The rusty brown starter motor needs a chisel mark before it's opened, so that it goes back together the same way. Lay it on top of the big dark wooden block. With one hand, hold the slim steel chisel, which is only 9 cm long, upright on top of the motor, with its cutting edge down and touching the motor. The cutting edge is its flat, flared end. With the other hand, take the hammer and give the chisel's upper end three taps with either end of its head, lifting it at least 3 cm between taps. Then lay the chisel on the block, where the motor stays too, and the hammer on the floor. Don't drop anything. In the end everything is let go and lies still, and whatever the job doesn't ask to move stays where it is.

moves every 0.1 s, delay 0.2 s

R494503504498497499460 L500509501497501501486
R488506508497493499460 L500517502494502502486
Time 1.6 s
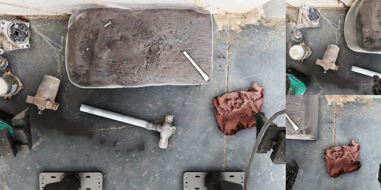C597 R570628221499588547600501500094 L430629224499588547600502499094

R479511516494488497465 L499532503489503504492
R473514520492484496485 L499542505486505505500
R480509516494487496492 L499534506489505505500
R481506516495487495500 L497533507490505506500
R480504516495486494500 L497534507490506508500
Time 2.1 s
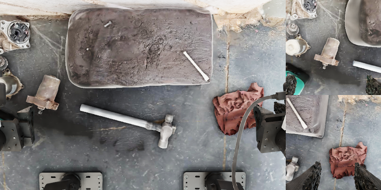C597 R562634226494592539599501512041 L430638224499593536600502497080

R480504515495486495500 L498533505490506507500
R478509514493485494500 L497538506488506507500
R478512513492484494500 L496539506487506508500
R479508510493485494500 L497534505489506507500
R478511512493484494500 L497537504487506507500
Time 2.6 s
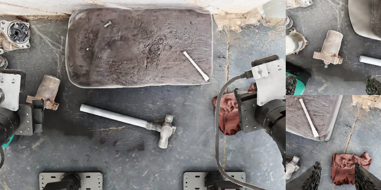C597 R553638234491594532596499529041 L430651226495597523599507491080

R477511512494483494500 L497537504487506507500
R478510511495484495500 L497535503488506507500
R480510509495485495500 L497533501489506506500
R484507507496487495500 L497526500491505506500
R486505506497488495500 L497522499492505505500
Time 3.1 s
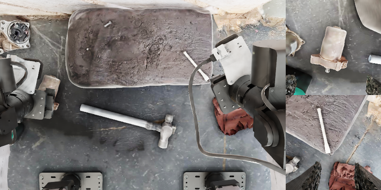C597 R543643242489596524588498548041 L430665229490599508598511484080

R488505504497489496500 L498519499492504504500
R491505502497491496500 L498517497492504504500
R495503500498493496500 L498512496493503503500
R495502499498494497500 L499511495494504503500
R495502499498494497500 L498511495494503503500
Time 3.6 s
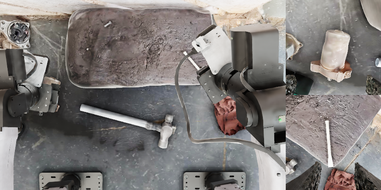C597 R537646247489597522582496558041 L430672230487599502597513480080

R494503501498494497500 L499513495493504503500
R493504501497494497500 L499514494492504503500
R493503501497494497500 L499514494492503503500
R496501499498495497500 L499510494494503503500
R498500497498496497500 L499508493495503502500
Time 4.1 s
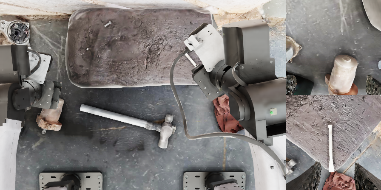C597 R535647248488597521579496562041 L430675231486599500597514478080

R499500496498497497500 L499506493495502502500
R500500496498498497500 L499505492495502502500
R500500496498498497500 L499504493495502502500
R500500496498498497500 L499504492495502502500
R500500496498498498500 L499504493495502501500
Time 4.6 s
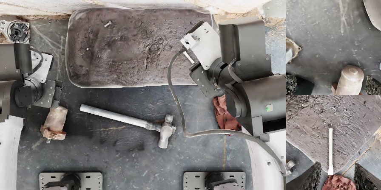C597 R534647249488597521577495563041 L430676231485599499596514478080

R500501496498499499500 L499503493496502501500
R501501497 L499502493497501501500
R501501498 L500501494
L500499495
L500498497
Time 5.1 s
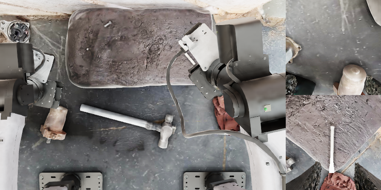C597 R534647248490598520576495565041 L429677231483598497596516476080

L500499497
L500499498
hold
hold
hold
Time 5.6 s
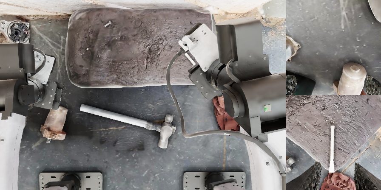C597 R534647248490598519576495565041 L429678230483598495596515475080

hold
L504499486501501500500
L507499472501502501500
L509496463503504502500
L508490469507504503500
L506490476508503503500
L504494482507502503500
L503497489506500502500
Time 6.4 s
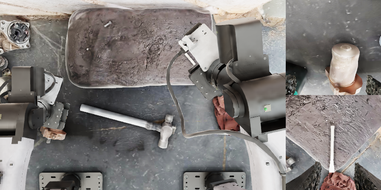C597 R534647248490598519576495565041 L432679217482598492594515471080

L502497492506500501500
L502496495506499501500
L502496496506499501500
L502496497506499501500
L502496497506498501500
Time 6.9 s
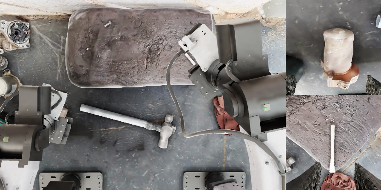C597 R534648248490598519576495565041 L434678208479598495593518467080

L502496497506498501500
L502496497505498501500
L501496498505498501500
L500497500504498501500
L500497502504497500500
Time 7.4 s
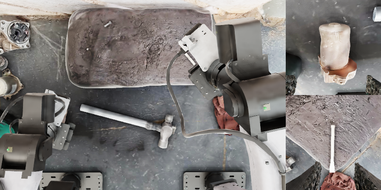C597 R534648248490598519576495565041 L435678206478598497592519466080

L500497503504497500500
L500497503504497500500
L500497503504497500500
L500497503504498500500
L500498502503499500500
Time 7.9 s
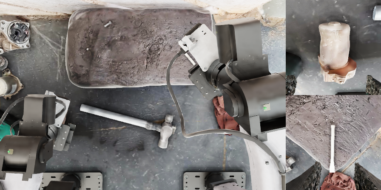C597 R534648248490598519576495565041 L435677205478597497592520466080

L500499502
L500500503
L500500503
L500500503
L500500503
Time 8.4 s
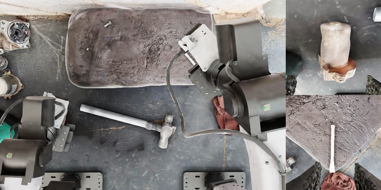C597 R534648248490598519576495565041 L435677205478598499592521468080

L500500503
L500500503
hold
hold
hold
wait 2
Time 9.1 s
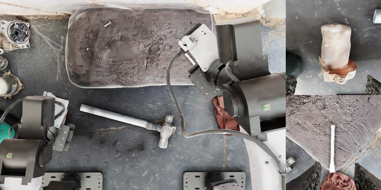C597 R534648248490598519576495565041 L435677205478598500592521468080

R499510499496500499500 L498514500
R499522498492500498500 L496529499
R499530499490500497500 L495540498
R498537500489500497500 L494543501
R496539503490500497500 L494537506
R496537504493500498500 L495532508
R495532506497500499500 L496526508
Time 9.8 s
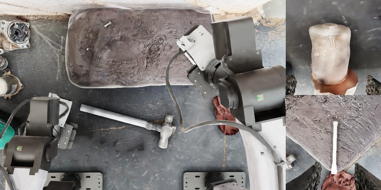C597 R535653246492599512576499565041 L434688203478597498593521468080

R494528508 L496523507
R494521510 L496517505
R494514510 L497512503
R494511509 L498508502
R495511507 L498506499
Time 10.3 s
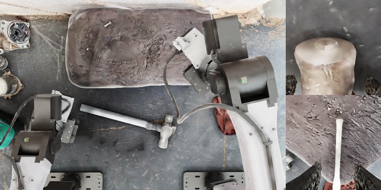C597 R535663246493600506576502565041 L433697205478598501593521469080

R495510506 L498506498
R495510506 L498505497
R495509505 L498505496497501500500
R495509505 L498505496497501500500
R495509505 L498504496
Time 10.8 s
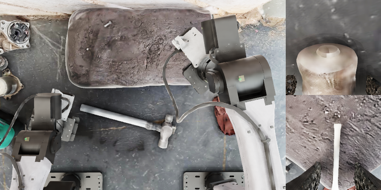C597 R535665246493600507576501565041 L433697206478598502592522469080

R495509505 L499502498
R495509505500500500460 L500501499499500500460
R495509505500500500460 L500501500500500500460
R498510504499500499483 L500500500500500500460
R500510502 L502501499500500499460
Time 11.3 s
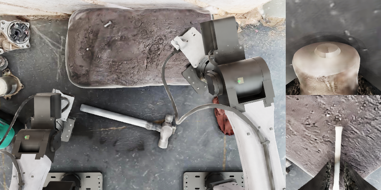C597 R534665247492599508576500565012 L432698205477597500592522468059

R501510502 L502501499500500499460
R501509501 L502501499500500499460
R501498500498500500496 L502484500
R502487499499500501496 L502467500500502499490
R503482499502499504496 L503452502500507499490
R504477499505499507496 L502439505502511500490
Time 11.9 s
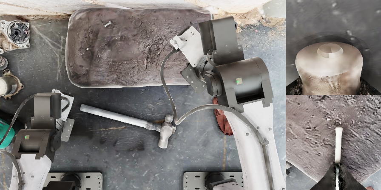C597 R533664247492599509576500565005 L432698205477597500592522467057

R505473497508498509496 L501431510505514502490
R505470495511498512496 L500430510506518502490
R505466495514497514496 L501432506504520503490
R502465497515497515496 L501438503503520503490
R499465500516496516496 L502437502503521503490
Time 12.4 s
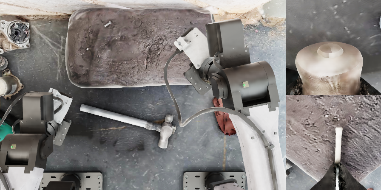C597 R534664247489599511576501565005 L433685208479598503589520458057

R498466501517496516496 L502435503505522503490
R498468501516496515496 L502437503506521502490
R498466502517496515496 L503435504507521502490
R498464503518495516496 L503434503507522502490
R498465502517495515496 L503436502507521502490
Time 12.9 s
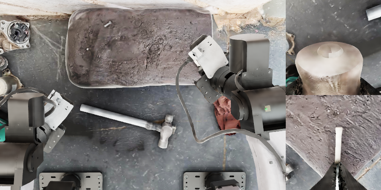C597 R536660245475594523576504565005 L434668212481598508575520437057

R498464502519495516496 L506438505508523503490
R498462501521495517496 L510440507509525503490
R497464501518495515496 L509452505508519503490
R497460503520495515496 L516457510509520502490
R496459503522494517496 L521460514510522502490
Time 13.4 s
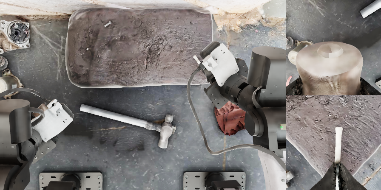C597 R538658244462586533575507566005 L437650215483597518556524421057

R498461500522494518496 L531464521509525502490
R498457500524494518496 L536466526510525501490
R496457503522494515496 L530471523509520501490
R495458502522494514496 L531475523508518500490
R496458502522494514496 L532476524509518500490
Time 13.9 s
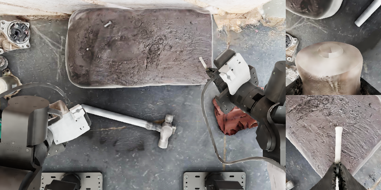C597 R539655243451575544574509567005 L446645219487597522534525409057

R498460500521494513496 L533476524510518500490
R498457500521494513496 L536476526511519499490
R498456500522494514496 L538475528513519498490
R498458498521495513496 L537473530514518497490
R498457497521495514496 L540472533515519496490
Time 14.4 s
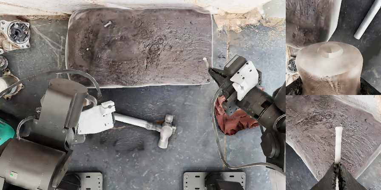C597 R540651244440560553571509570005 L460646226491598520508521403057

R498455498521495514496 L542472535516519495490
R499456498521495513496 L540472534516518495490
R500456497521495513496 L543471534516519494490
R500455496522495514496 L544470534516520494490
R500455495521495513496 L542469533516519494490
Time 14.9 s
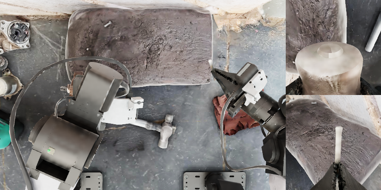C597 R540648244432544559569510572005 L474648234496597522486522403057

R500454495522495512496 L545469533516520493490
R500453495522495512496 L546468534516521493490
R501454494521495511496 L544467532516520492490
R501454494522495511496 L546470532516520492490
R502453493523495510496 L547472531515521492490
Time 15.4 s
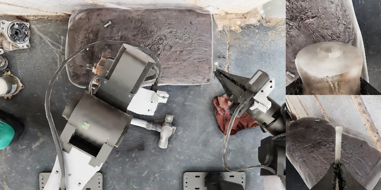C597 R541645243428527564568511573005 L486650241501597524466523409057

R502454492522495509496 L545472530515520492490
R503453492523495510496 L538483525515516492490
R504454492523495510496 L529492519514512492490
R504462493520496509496 L520491514514507492490
R503463492519497506496 L516485513514504491490
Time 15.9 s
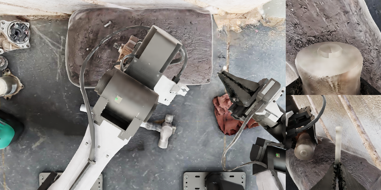C597 R542639243424503565565510575005 L500656250508597524445525420057

R502462491518497504496 L515474514516503489490
R503466491517498503496 L514478512514502490490
R504473492513499501496 L514483511512502491490
R504479494510500499496 L513488512511502492490
R504481495508500498496 L513495511510502493490
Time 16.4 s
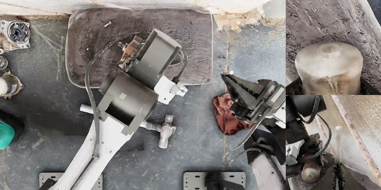C597 R542634242423486562562507578005 L501661250510596527443527423057

R504485497506501498496 L513502511509502493490
R505487498505501498496 L513501511508501494490
R504488499504501498496 L513501511506501495490
R502489499504500498496 L512501511504501496514
R500489499504500499496 L512501509504501497514
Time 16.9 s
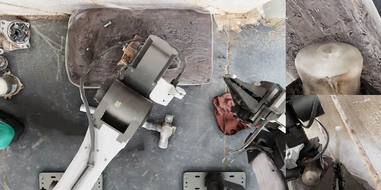C597 R543632241423484561562504579005 L501661250514594532443534425057

R500490499504500499496 L511501509504501497512
R500492499503500499496 L509501506502501498500
R500494500 L507500503
R500497500 L505499501
L503488496
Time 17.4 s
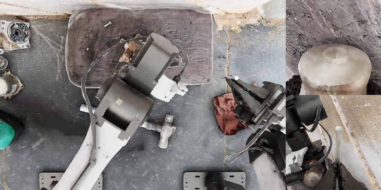C597 R543629240422483561562500579005 L503661253516592535444537426069

R501502501 L501480492
R501502501 L498474490
R501502501 L496473490
R500502501 L495472490
R500502501 L494472490
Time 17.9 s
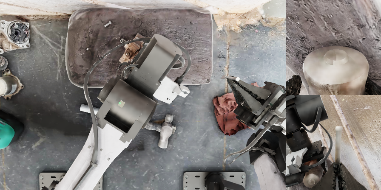C597 R543628240422482560562499579005 L504660252516593534443537426069

R500502501 L494472490
R500502501 L494473490
R500502501 L493474489
R500502501 L493475488
R500502501 L492476487
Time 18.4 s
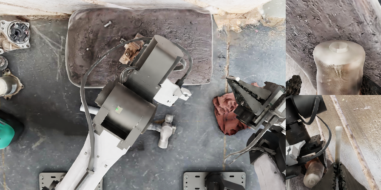C597 R543628240422482561562499579005 L504655251516592535443538427069

R500502501 L492477487
R500502501 L492480487
R500502501 L492482488
L492482489
L493482490
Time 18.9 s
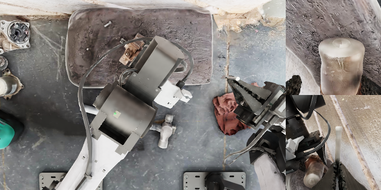C597 R543629240422482561562500579005 L504653251517592535443538427069

L493482490
L493482490
L494484491
L495486493
L496490495
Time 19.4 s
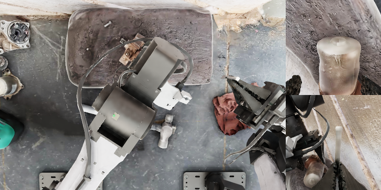C597 R543629240422482561562500579005 L504652250516592534443537427069

L498495498
hold
L500503501
L501503501
L501503501
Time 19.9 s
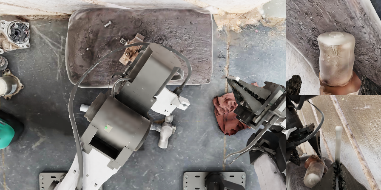C597 R543629240422483561562500579005 L502647248517592536443539427069

L501503501
L501503501
L500503501
L500503500
L500503500
L500503500
L497504485497498500500
L495505470494496500500
L495504470494496500500
L496497464494496499500
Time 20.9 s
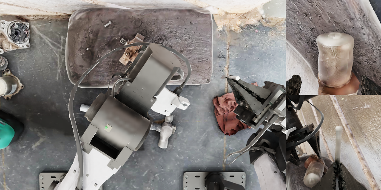C597 R543629241422483561562500579005 L502649247516593534444537426069

L494497460493494499500
L492502452491493499500
L493502460492494500500
L494507461491494500500
L495513460490492500500
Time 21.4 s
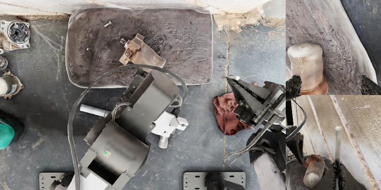C597 R543629241422483561562500579005 L500649233515595527449531420069

L494520453488492500500
L495514463491493500500
L498517468491493498482
L500524471490492498482
L502533468489491498490
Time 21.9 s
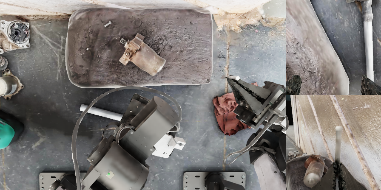C597 R543629241422483561562500579005 L498654219513598517456521413065

L505525477492493497500
L510525485494493495500
L512525490496493494500
L512529490496494495500
L512526491496495495500
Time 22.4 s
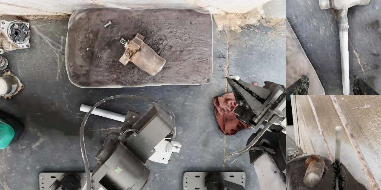C597 R543629241422483561562500579005 L497665208511599504465507407052

L512518496498496495500
L511515497499497495500
L510514497499497496500
L508515496498498497500
L507513497498499497500
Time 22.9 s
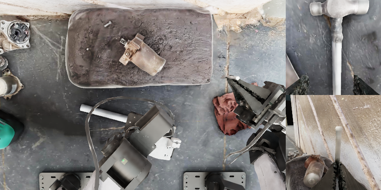C597 R543629241422483561562500579005 L499674205513599499471503404052

L507513497498499497500
L506514497498499498500
L506514497
L506514497498499498500
L505512497
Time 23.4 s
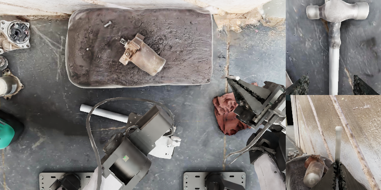C597 R543629241422483561562500579005 L500677203515599497474501404052

L504510498
L504508499
L504507499
L503507498
L503507498
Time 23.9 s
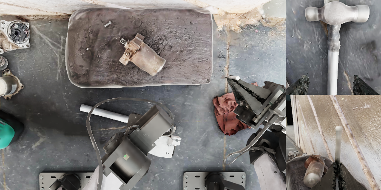C597 R543629241422483561562500579005 L500679203516599496475500403052

L502507499
L502505499
L501504500
L500503500
hold
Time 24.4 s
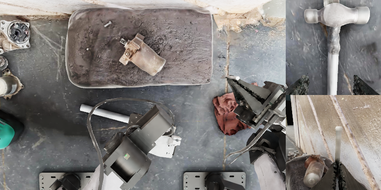C597 R543629241422483561562500579005 L501680203517598496475500403052

hold
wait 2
L496514500501501506500
L493527500503501511500
L490538501504500514500
L488541505507499515500
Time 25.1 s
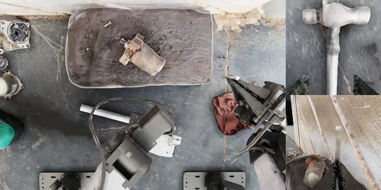C597 R543629241422483561562500579005 L501681202516599495474500403052

L490534510508498511500
L494527512508498507500
L497521512507498504500
L498518511506499502500
L499514510505499502500
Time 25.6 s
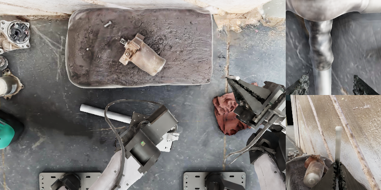C597 R543629241422483561562500579005 L498697200502600495473496404052

L498510509505499502500
L498507508505499502500
L497506507504499502500
L497505506504499503500
L496506506503500503500
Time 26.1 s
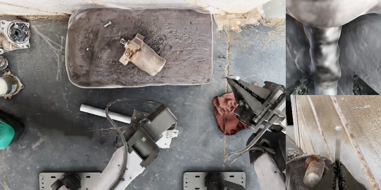C597 R543629241422483561562500579005 L499702201502600497473498404052

L495506505503500503500
L495506505503500503500
L495506505503499503500
L495506505503499503500
L495506505503500503460
L495506505503500503460
L494505502501500504467
L492505499500499504479
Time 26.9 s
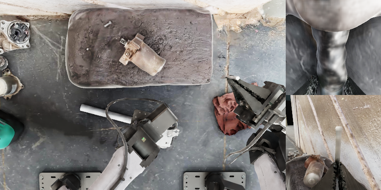C597 R543629241422483561562500579005 L499703203503600500473501404027

L492505500500499504479
L493505499500499504479
L489491498504499503490
L485476496509499502490
L484475496509499502490
L478463501513499501490
L477452509517499498490
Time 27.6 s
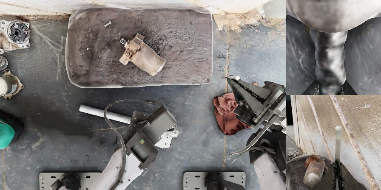C597 R543629241422483561562500579005 L498702201503600501474502404021

L474441513520498496490
L482448512517499496490
L479450513517499496490
L475452513517500497490
L469446513519500497490
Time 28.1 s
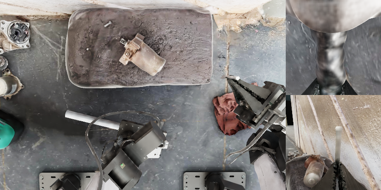C597 R543629241422483561562500579005 L491693200504599514475514404021

L477451514518500497490
L480449516519500497490
L480449516520500497490
L476442518522500496490
L481447518520500495490
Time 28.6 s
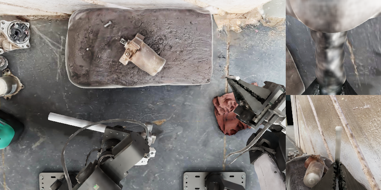C597 R543629241422483561562500579005 L482681202505596526476526407021

L484443520521500495490
L487439523523500495490
L487429526526500494490
L492432526525499493490
L497438525523499493490
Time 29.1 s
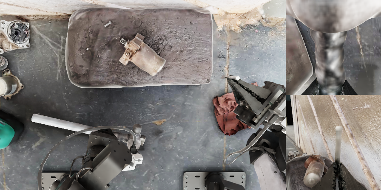C597 R543629241422483561562500579005 L474673203506593535476535410021

L498436525524499493490
L496428528526499492490
L496429527526498492490
L496420530529498491490
L497431525526498492490
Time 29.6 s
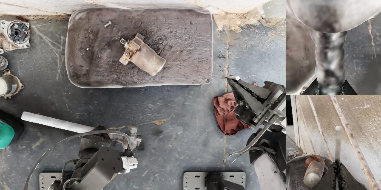C597 R543629241422483561562500579005 L472664206508590543475544414021

L497438523523498492490
R491501502 L497431525526498491490
R482502504 L497418529530497490490
R485502505 L499420528529497490490
R491499503 L499427525527497490490
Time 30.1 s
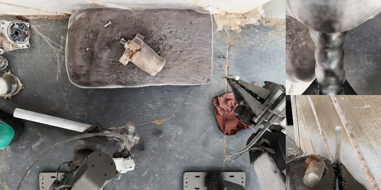C597 R542629241422483560561500579005 L471658209509586550475550417021

R491497505501503500496 L497424525528497490490
R491496503 L497429523527497490490
R492495501 L498430522527497490490
R497494500502502500496 L499434520525497490490
R484495503502502500496 L498422525529497489490
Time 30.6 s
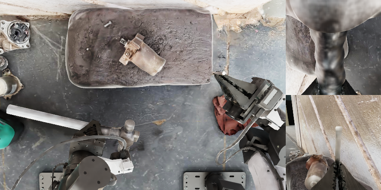C597 R537632243422484560561502580005 L471651212510582556475556421021

R483494502 L498422525529497489490
R487494501 L498425523528496489490
R484494504503503499496 L498418526531496488490
R486493503503503499496 L498422524529496488490
R488493501503502499496 L499423523529496488490
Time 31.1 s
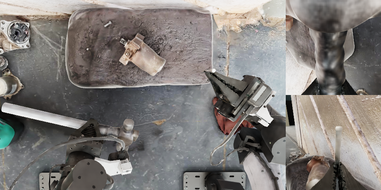C597 R533632244422484560561503579005 L471647214511580559475559423021

R498491501504503499496 L500427522528497488490
R486491503504502499496 L499418525531497488490
R485491502504501499496 L499418525531497488490
R487491501504501499496 L500419524530496487490
R498489502504502499496 L501425522529496488490
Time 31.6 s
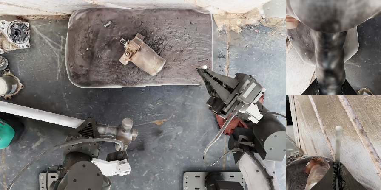C597 R528634245422484561561504579005 L470644216511578561475562425021

R500489501504502499496 L500429521528496488490
R499489500504501499496 L500430520527496488490
R499488500504501499496 L501430520527496488490
R496488500504500500496 L501431520527497488490
R481489503504500500496 L501427523528497488490
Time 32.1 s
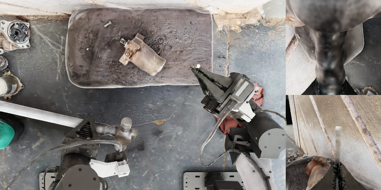C597 R526634246423485562562504578005 L470640217512575565476565428021

R468493507504500500496 L502429526527498489490
R459496511 L504431529525499490490
R472500513 L506440527522500491490
R475506518499504500496 L510440531524500491490
R475509519499504500496 L513439537525501490490
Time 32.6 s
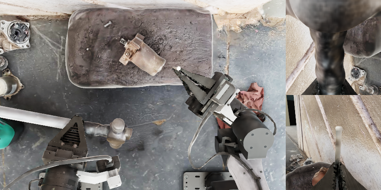C597 R515631245421482558559500580005 L467623221513560579482580442021

R466508518 L515436542527501490490
R474512515 L517434549530501489490
R488509512 L518439539527502489490
R496511510501503500496 L520439541529502488490
R496510508 L520439542529502488490
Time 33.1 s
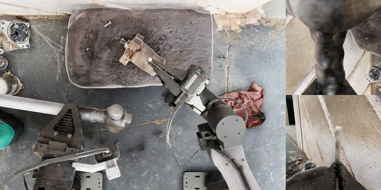C597 R504634249421483559560501580005 L468615229513550586484586452021

R495510505 L522442549531502488490
R496507503503500501496 L523447550531502488490
R498503500504500501496 L523452546530502488490
R498503499504499501496 L521457539527503489490
R498504499503499501496 L516459530524503490490
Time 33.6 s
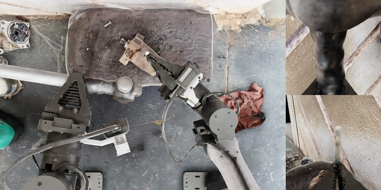C597 R503640252423486562563502578005 L473607244515532594488594470021

R498507499 L514459524523502490490
R498507498 L513459520522503490490
R498507498 L513461519521503490490
R498508498 L512463518520503490490
R499509498 L512465516519503491490
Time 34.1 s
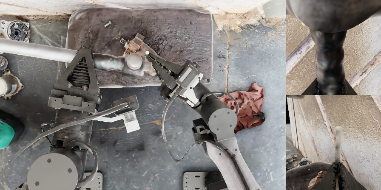C597 R502640253423484562563501578005 L477606253515522596490597479021

R499510497 L511466515519503491490
R499510497 L511465514519503491490
R499510497 L510465513518503491490
R499509497 L509465510517503492490
R499509497 L508465507517503492490
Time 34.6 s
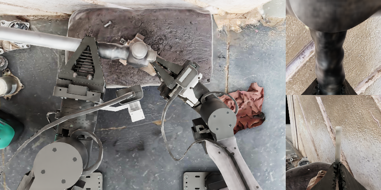C597 R502640253423484562563501578005 L478605257516518597491598483021

R499508497 L507465505516503492490
R499508497 L507465504516503491490
R499508498 L506466504516503492490
R499508498 L506466504516503492490
R498508499 L506467504515503492490
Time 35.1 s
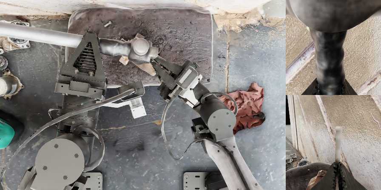C597 R502640252423482562563499578005 L479605258516516597491599485021

R498508500497499499496 L506468503514503492490
R498508500497499499496 L505470502512502493490
R498508500497499499496 L505474501511502494490
R498508500497499499496 L503478501509501495490
R499508500497499499496 L502482500508501496490
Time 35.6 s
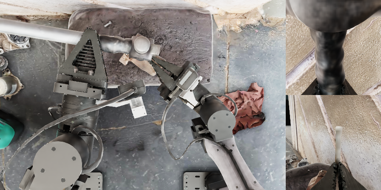C597 R502640252423480561563498578005 L480602259517510598494599491021

R499508500497499499496 L502486500505501497490
R499507500497499499496 L501491500503501498490
R499507500497499499496 L501495500
R499507500497499499496 L500495500
R499507500497500499496 L500495500
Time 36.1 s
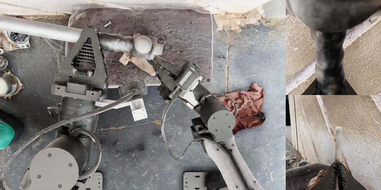C597 R502640252423480561563498578005 L480598259518504598497600497021

R499506501 L500495500
R499506500 L499495500
R499506500 L499495500
R499506500 L499495499
R499505500 L499495499
R499505500 L499495499
R499505500 L499495499
R499505500 L499495499
R500505500 L499495499
R500505500 L499495499
R500505500 L500495499
R500505500 L504500498
R500505501 L507505496
R500505500 L507520496
R500505501 L505537497
R500505500 L502547497
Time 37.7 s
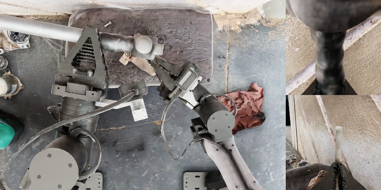C597 R502640252424480561563498578005 L481597259519502598498600498021

R500505500 L499549496
R500505500 L498539495
R500505500 L497528494505498498490
R500505500 L497501494503498500490
R500505500 L497481494499498503490
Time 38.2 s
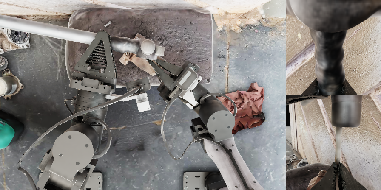C597 R502640252424480561563498578005 L483614260520502598500600498021

R500505500 L497465495497498504490
R500505500 L497449494498498503490
R500505500 L497457494500498503490
R500505500 L498478494498498503490
R500505501 L499520496494498505490
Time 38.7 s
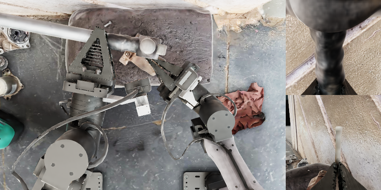C597 R502640252424480562563498578005 L482602260520497598502600502021

R500505500 L500548497491498507490
R500505500 L500556498492498506490
R500505501 L499560496493498506490
R500505500 L498551495498498503490
R500505500 L498535494502498501490
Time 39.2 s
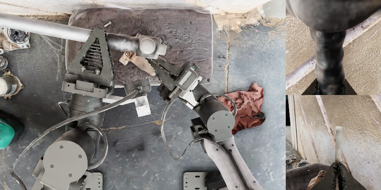C597 R502640252424480562563498578005 L483607260520502598500600498021

R500505500 L498500494503499502490
R500505500 L498479494499498504490
R500505500 L498464494498498505490
R500505500 L498449494499498504490
R500505500 L498457494500498503490
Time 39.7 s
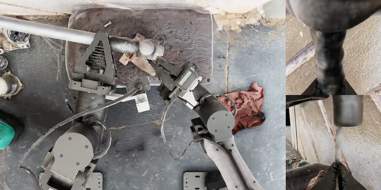C597 R502640252424480562563498578005 L483613260519501598502600499021

R500505500 L498478494497498504490
R500505500 L499518496494498506490
R500505500 L500548498491498507490
R500505500 L500558498492499507490
R500505500 L499562497493499507490
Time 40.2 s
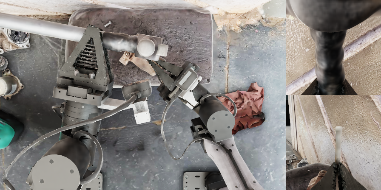C597 R502640252424480562563498578005 L482596259519494598504600505021

R500505500 L498553495497499504490
R500505500 L498535494502499502490
R500505501 L498500494503499502490
R500505500 L498479494500499504490
R500505500 L498463495498499505490
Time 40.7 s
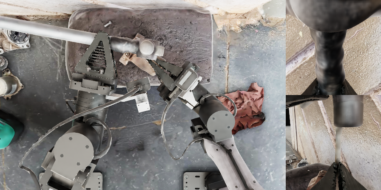C597 R502640252424480562563498578005 L483614260519500598503600499021

R500505500 L498448494499499505490
R500505500 L498459494500499504490
R500505500 L498484494498499504490
R500505500 L499510496494499506490
R500505500 L500521497491499507490
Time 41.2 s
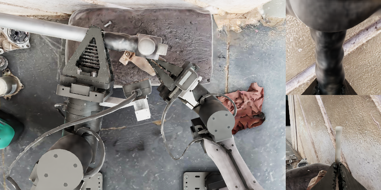C597 R502640252424480562563498578005 L482597260519494598504600505021

R500505501 L500517497493499507490
R500505500 L500513497495499506490
R500505500 L499509497496499505490
R500505500 L499505497498499503490
R500505500 L498502497
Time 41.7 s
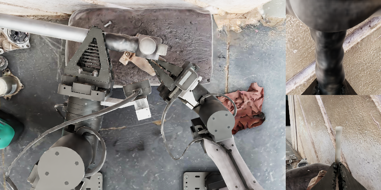C597 R502640252424480562563498578005 L482600260519500598500600500021

R500505500 L498498497
R500505501 L498497498
R500505500 L498496498
R500505500 L498497498
R500505500 L499497498
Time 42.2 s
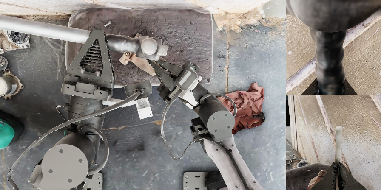C597 R502640252424480562563498578005 L482602259518503598497600498021

R500505501 L499498499
R500505500
R500505500
R500505500
R500505500
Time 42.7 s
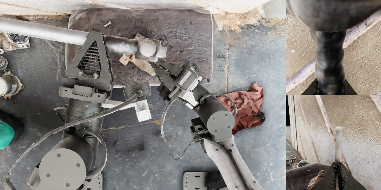C597 R502640252424480562563498578005 L482601259518502598498600499021

R500505500
R500505500
R500505500
R500505500
R500505500 L495502487495500500490
R500505500 L490503473490500501490
R500505500 L489503472490500501490
R500494501 L487505465487499501490
R500484500 L486509463484499501490
R500474500 L485515459480499503490
R500474501 L488512469483499502490
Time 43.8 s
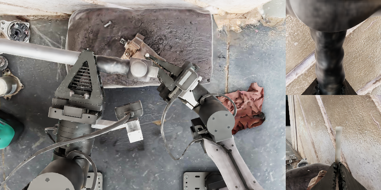C597 R502640252424481562563499578005 L478600250518508598497600492021

R504469502499500497496 L487513468483498502490
R508463501498501495496 L486517466482498502490
R511459500497502494496 L485522463480498503490
R515463500497503492496 L485529463478497503490
R518466501498503492496 L486534465478497503490
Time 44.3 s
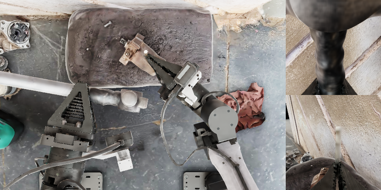C597 R502640252423495564563507577005 L475605237519527594494596474021

R522468502499504491496 L488540467477497504490
R524469504500506491496 L489546470477496504490
R525471505500506490496 L490550472477496505490
R526472506500507490496 L490554474477496505490
R523469508504507493496 L491549480480496506490
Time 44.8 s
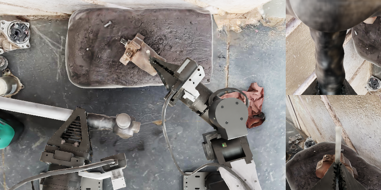C597 R505642250424517562564514575005 L472615226518546587492589454021

R524467508505507492496 L491555479479497507490
R525466509505508491496 L493558478478498507490
R528464512505509490496 L493563474476498507490
R523453515511507493496 L493553477479498507490
R521449517512506493496 L493553475478499507490
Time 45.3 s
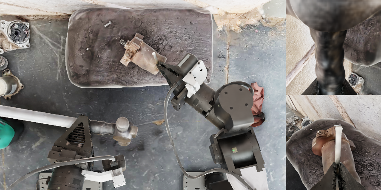C597 R510649247429540558568521570005 L470628220516559579492581441021

R521451517512506493496 L493554474477499507490
R522452519510507492496 L492561470475499507490
R520454520512506494496 L492554472477499508490
R520457521511506493496 L493555471476499508490
R521459522510506492496 L495556471475499508490
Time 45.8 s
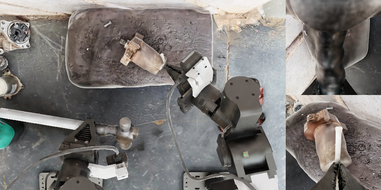C597 R515650246436555554573521565005 L471642215515571569491570429021

R522458523509506491496 L497563469473499509490
R519456524512505493496 L496556472475499509490
R518459523512505492496 L499556473473499510490
R518463523510506491496 L502557473472498510490
R519463525509506490496 L505563471470498511490
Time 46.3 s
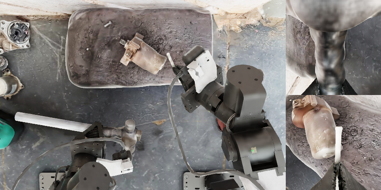C597 R519652245444569547577521560005 L473655211515581557489559420021

R516461526512505493496 L500555472474498511490
R515463525511505493496 L503552474475498510490
R514466525510505492496 L506549476475498510490
R514467527509505491496 L511555476473498511490
R512466527511504493496 L505548474475499511490
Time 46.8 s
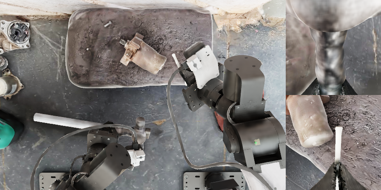C597 R523654244454579539581520556005 L478667208512590543488544411021

R511469526510504492496 L504546472474499511490
R510471526509504492496 L504546472474498511490
R509473528508504490496 L507552471471498513490
R507471527510503493496 L501540471474499512490
R507476527507504491496 L502533472475499511490
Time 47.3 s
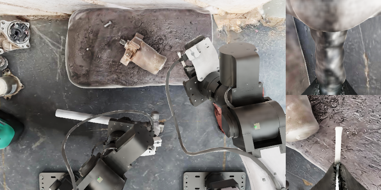C597 R527657245466590529585516550005 L489683208510596527487528405021

R507480527504506489496 L504529473476499511490
R506486529500507486496 L499525473478499511490
R506491527498508485496 L490521470480499512490
R508491524499508486496 L479513467481499512490
R508489521501507488496 L475511468482499513490
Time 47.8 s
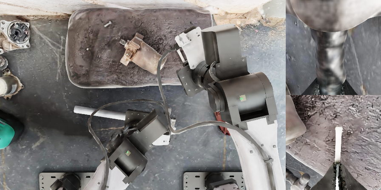C597 R527661247480597514587511547005 L498693208510598516487517402021

R508482520506506492496 L475511468482499514490
R507479521510505496496 L475511468482499514490
R507479521512504498496 L474510468483500514490
R506480522513504499496 L473508468484500514490
R505480523513503499496 L472506470486500513490
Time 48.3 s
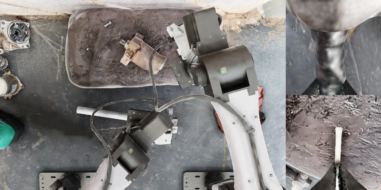C597 R528664247492600502590506544005 L499694208511599513488514402021

R505480523513503500496 L473504473487500513490
R503481522513503501496 L474504476489500512490
R501486519511502501496 L476503478490501511490
R499495515509501501496 L479508481492501509490
R498501512507501502496 L482514483493501508490
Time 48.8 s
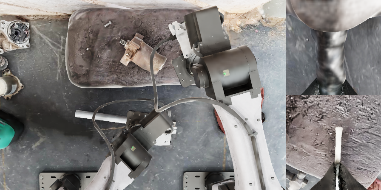C597 R529662249495600506590502543005 L497696205507599507487508401021

R498505508505500502496 L484518486494501507490
R499509503503500502496 L485521487494501507490
R500507501 L485520487495500506490
R500503501503500502496 L485518487496500505490
R500500501503500502496 L485514487496500505490
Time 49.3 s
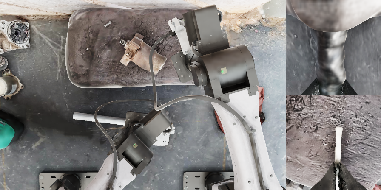C597 R529664252495599510591500542005 L496698203503600504487504401021

L486512488496500505490
R501499498 L486510488496501505490
R501499497 L486510488496501505490
R501499497501500501518 L485510487496500505529
R501498497501500501518 L485510487496500505529
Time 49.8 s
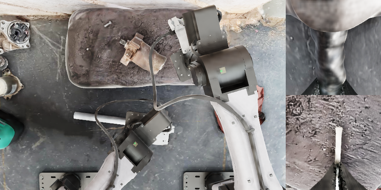C597 R528665253495599512591500542005 L496700203504600504487504401021

R501498498500500501514 L487508489496501505524
R501498499 L488507490496501504500
L490505492497500504500
L492504493497500503500
L494502495498500503500
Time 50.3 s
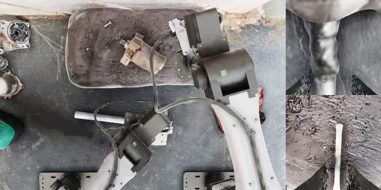C597 R529665252494599512591500542022 L494701202502600502487503401049

R500486497 L495488496
R500473495 L495474497
R501456494504500501500 L497454499
R502446491507500502500 L501436502
R504452486506500502500 L501436501
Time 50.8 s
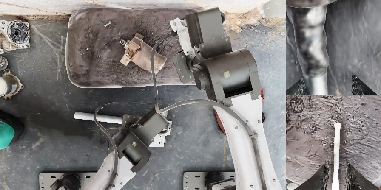C597 R529661252494599514591500541022 L492700200499600499487499401049

R504457485506500502500 L498445498
R503473489504500502500 L494467494
R501486493 L494481494
R500495496 L497488496
R500499498 L500489499
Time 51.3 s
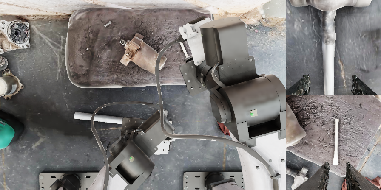C597 R530645250491597524591498541022 L493683201500600501487501401049

L502489501
L503489502502500498500
L504490503502500497500
L503492502502500498500
L501496501
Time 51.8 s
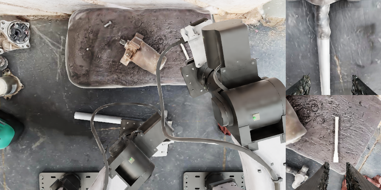C597 R530644249491597524591498541022 L492681200498600499487499401049

hold
R499502501
R499503501
R499503501
R499502501
R499502501
R499502501
R499502501
R499502501
R499502501
R499502501
R499502501
hold
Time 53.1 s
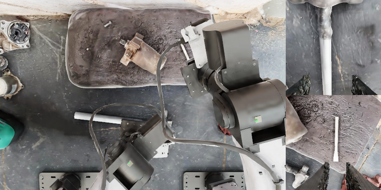C597 R530644249491597524591498541022 L493680200499600500487500401049

hold
hold
hold
hold
hold
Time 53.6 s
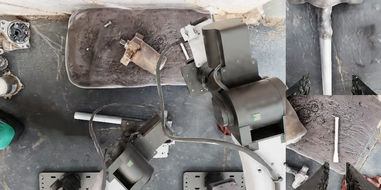C597 R530644249491597524591498541022 L493680200499600500487500401049

done
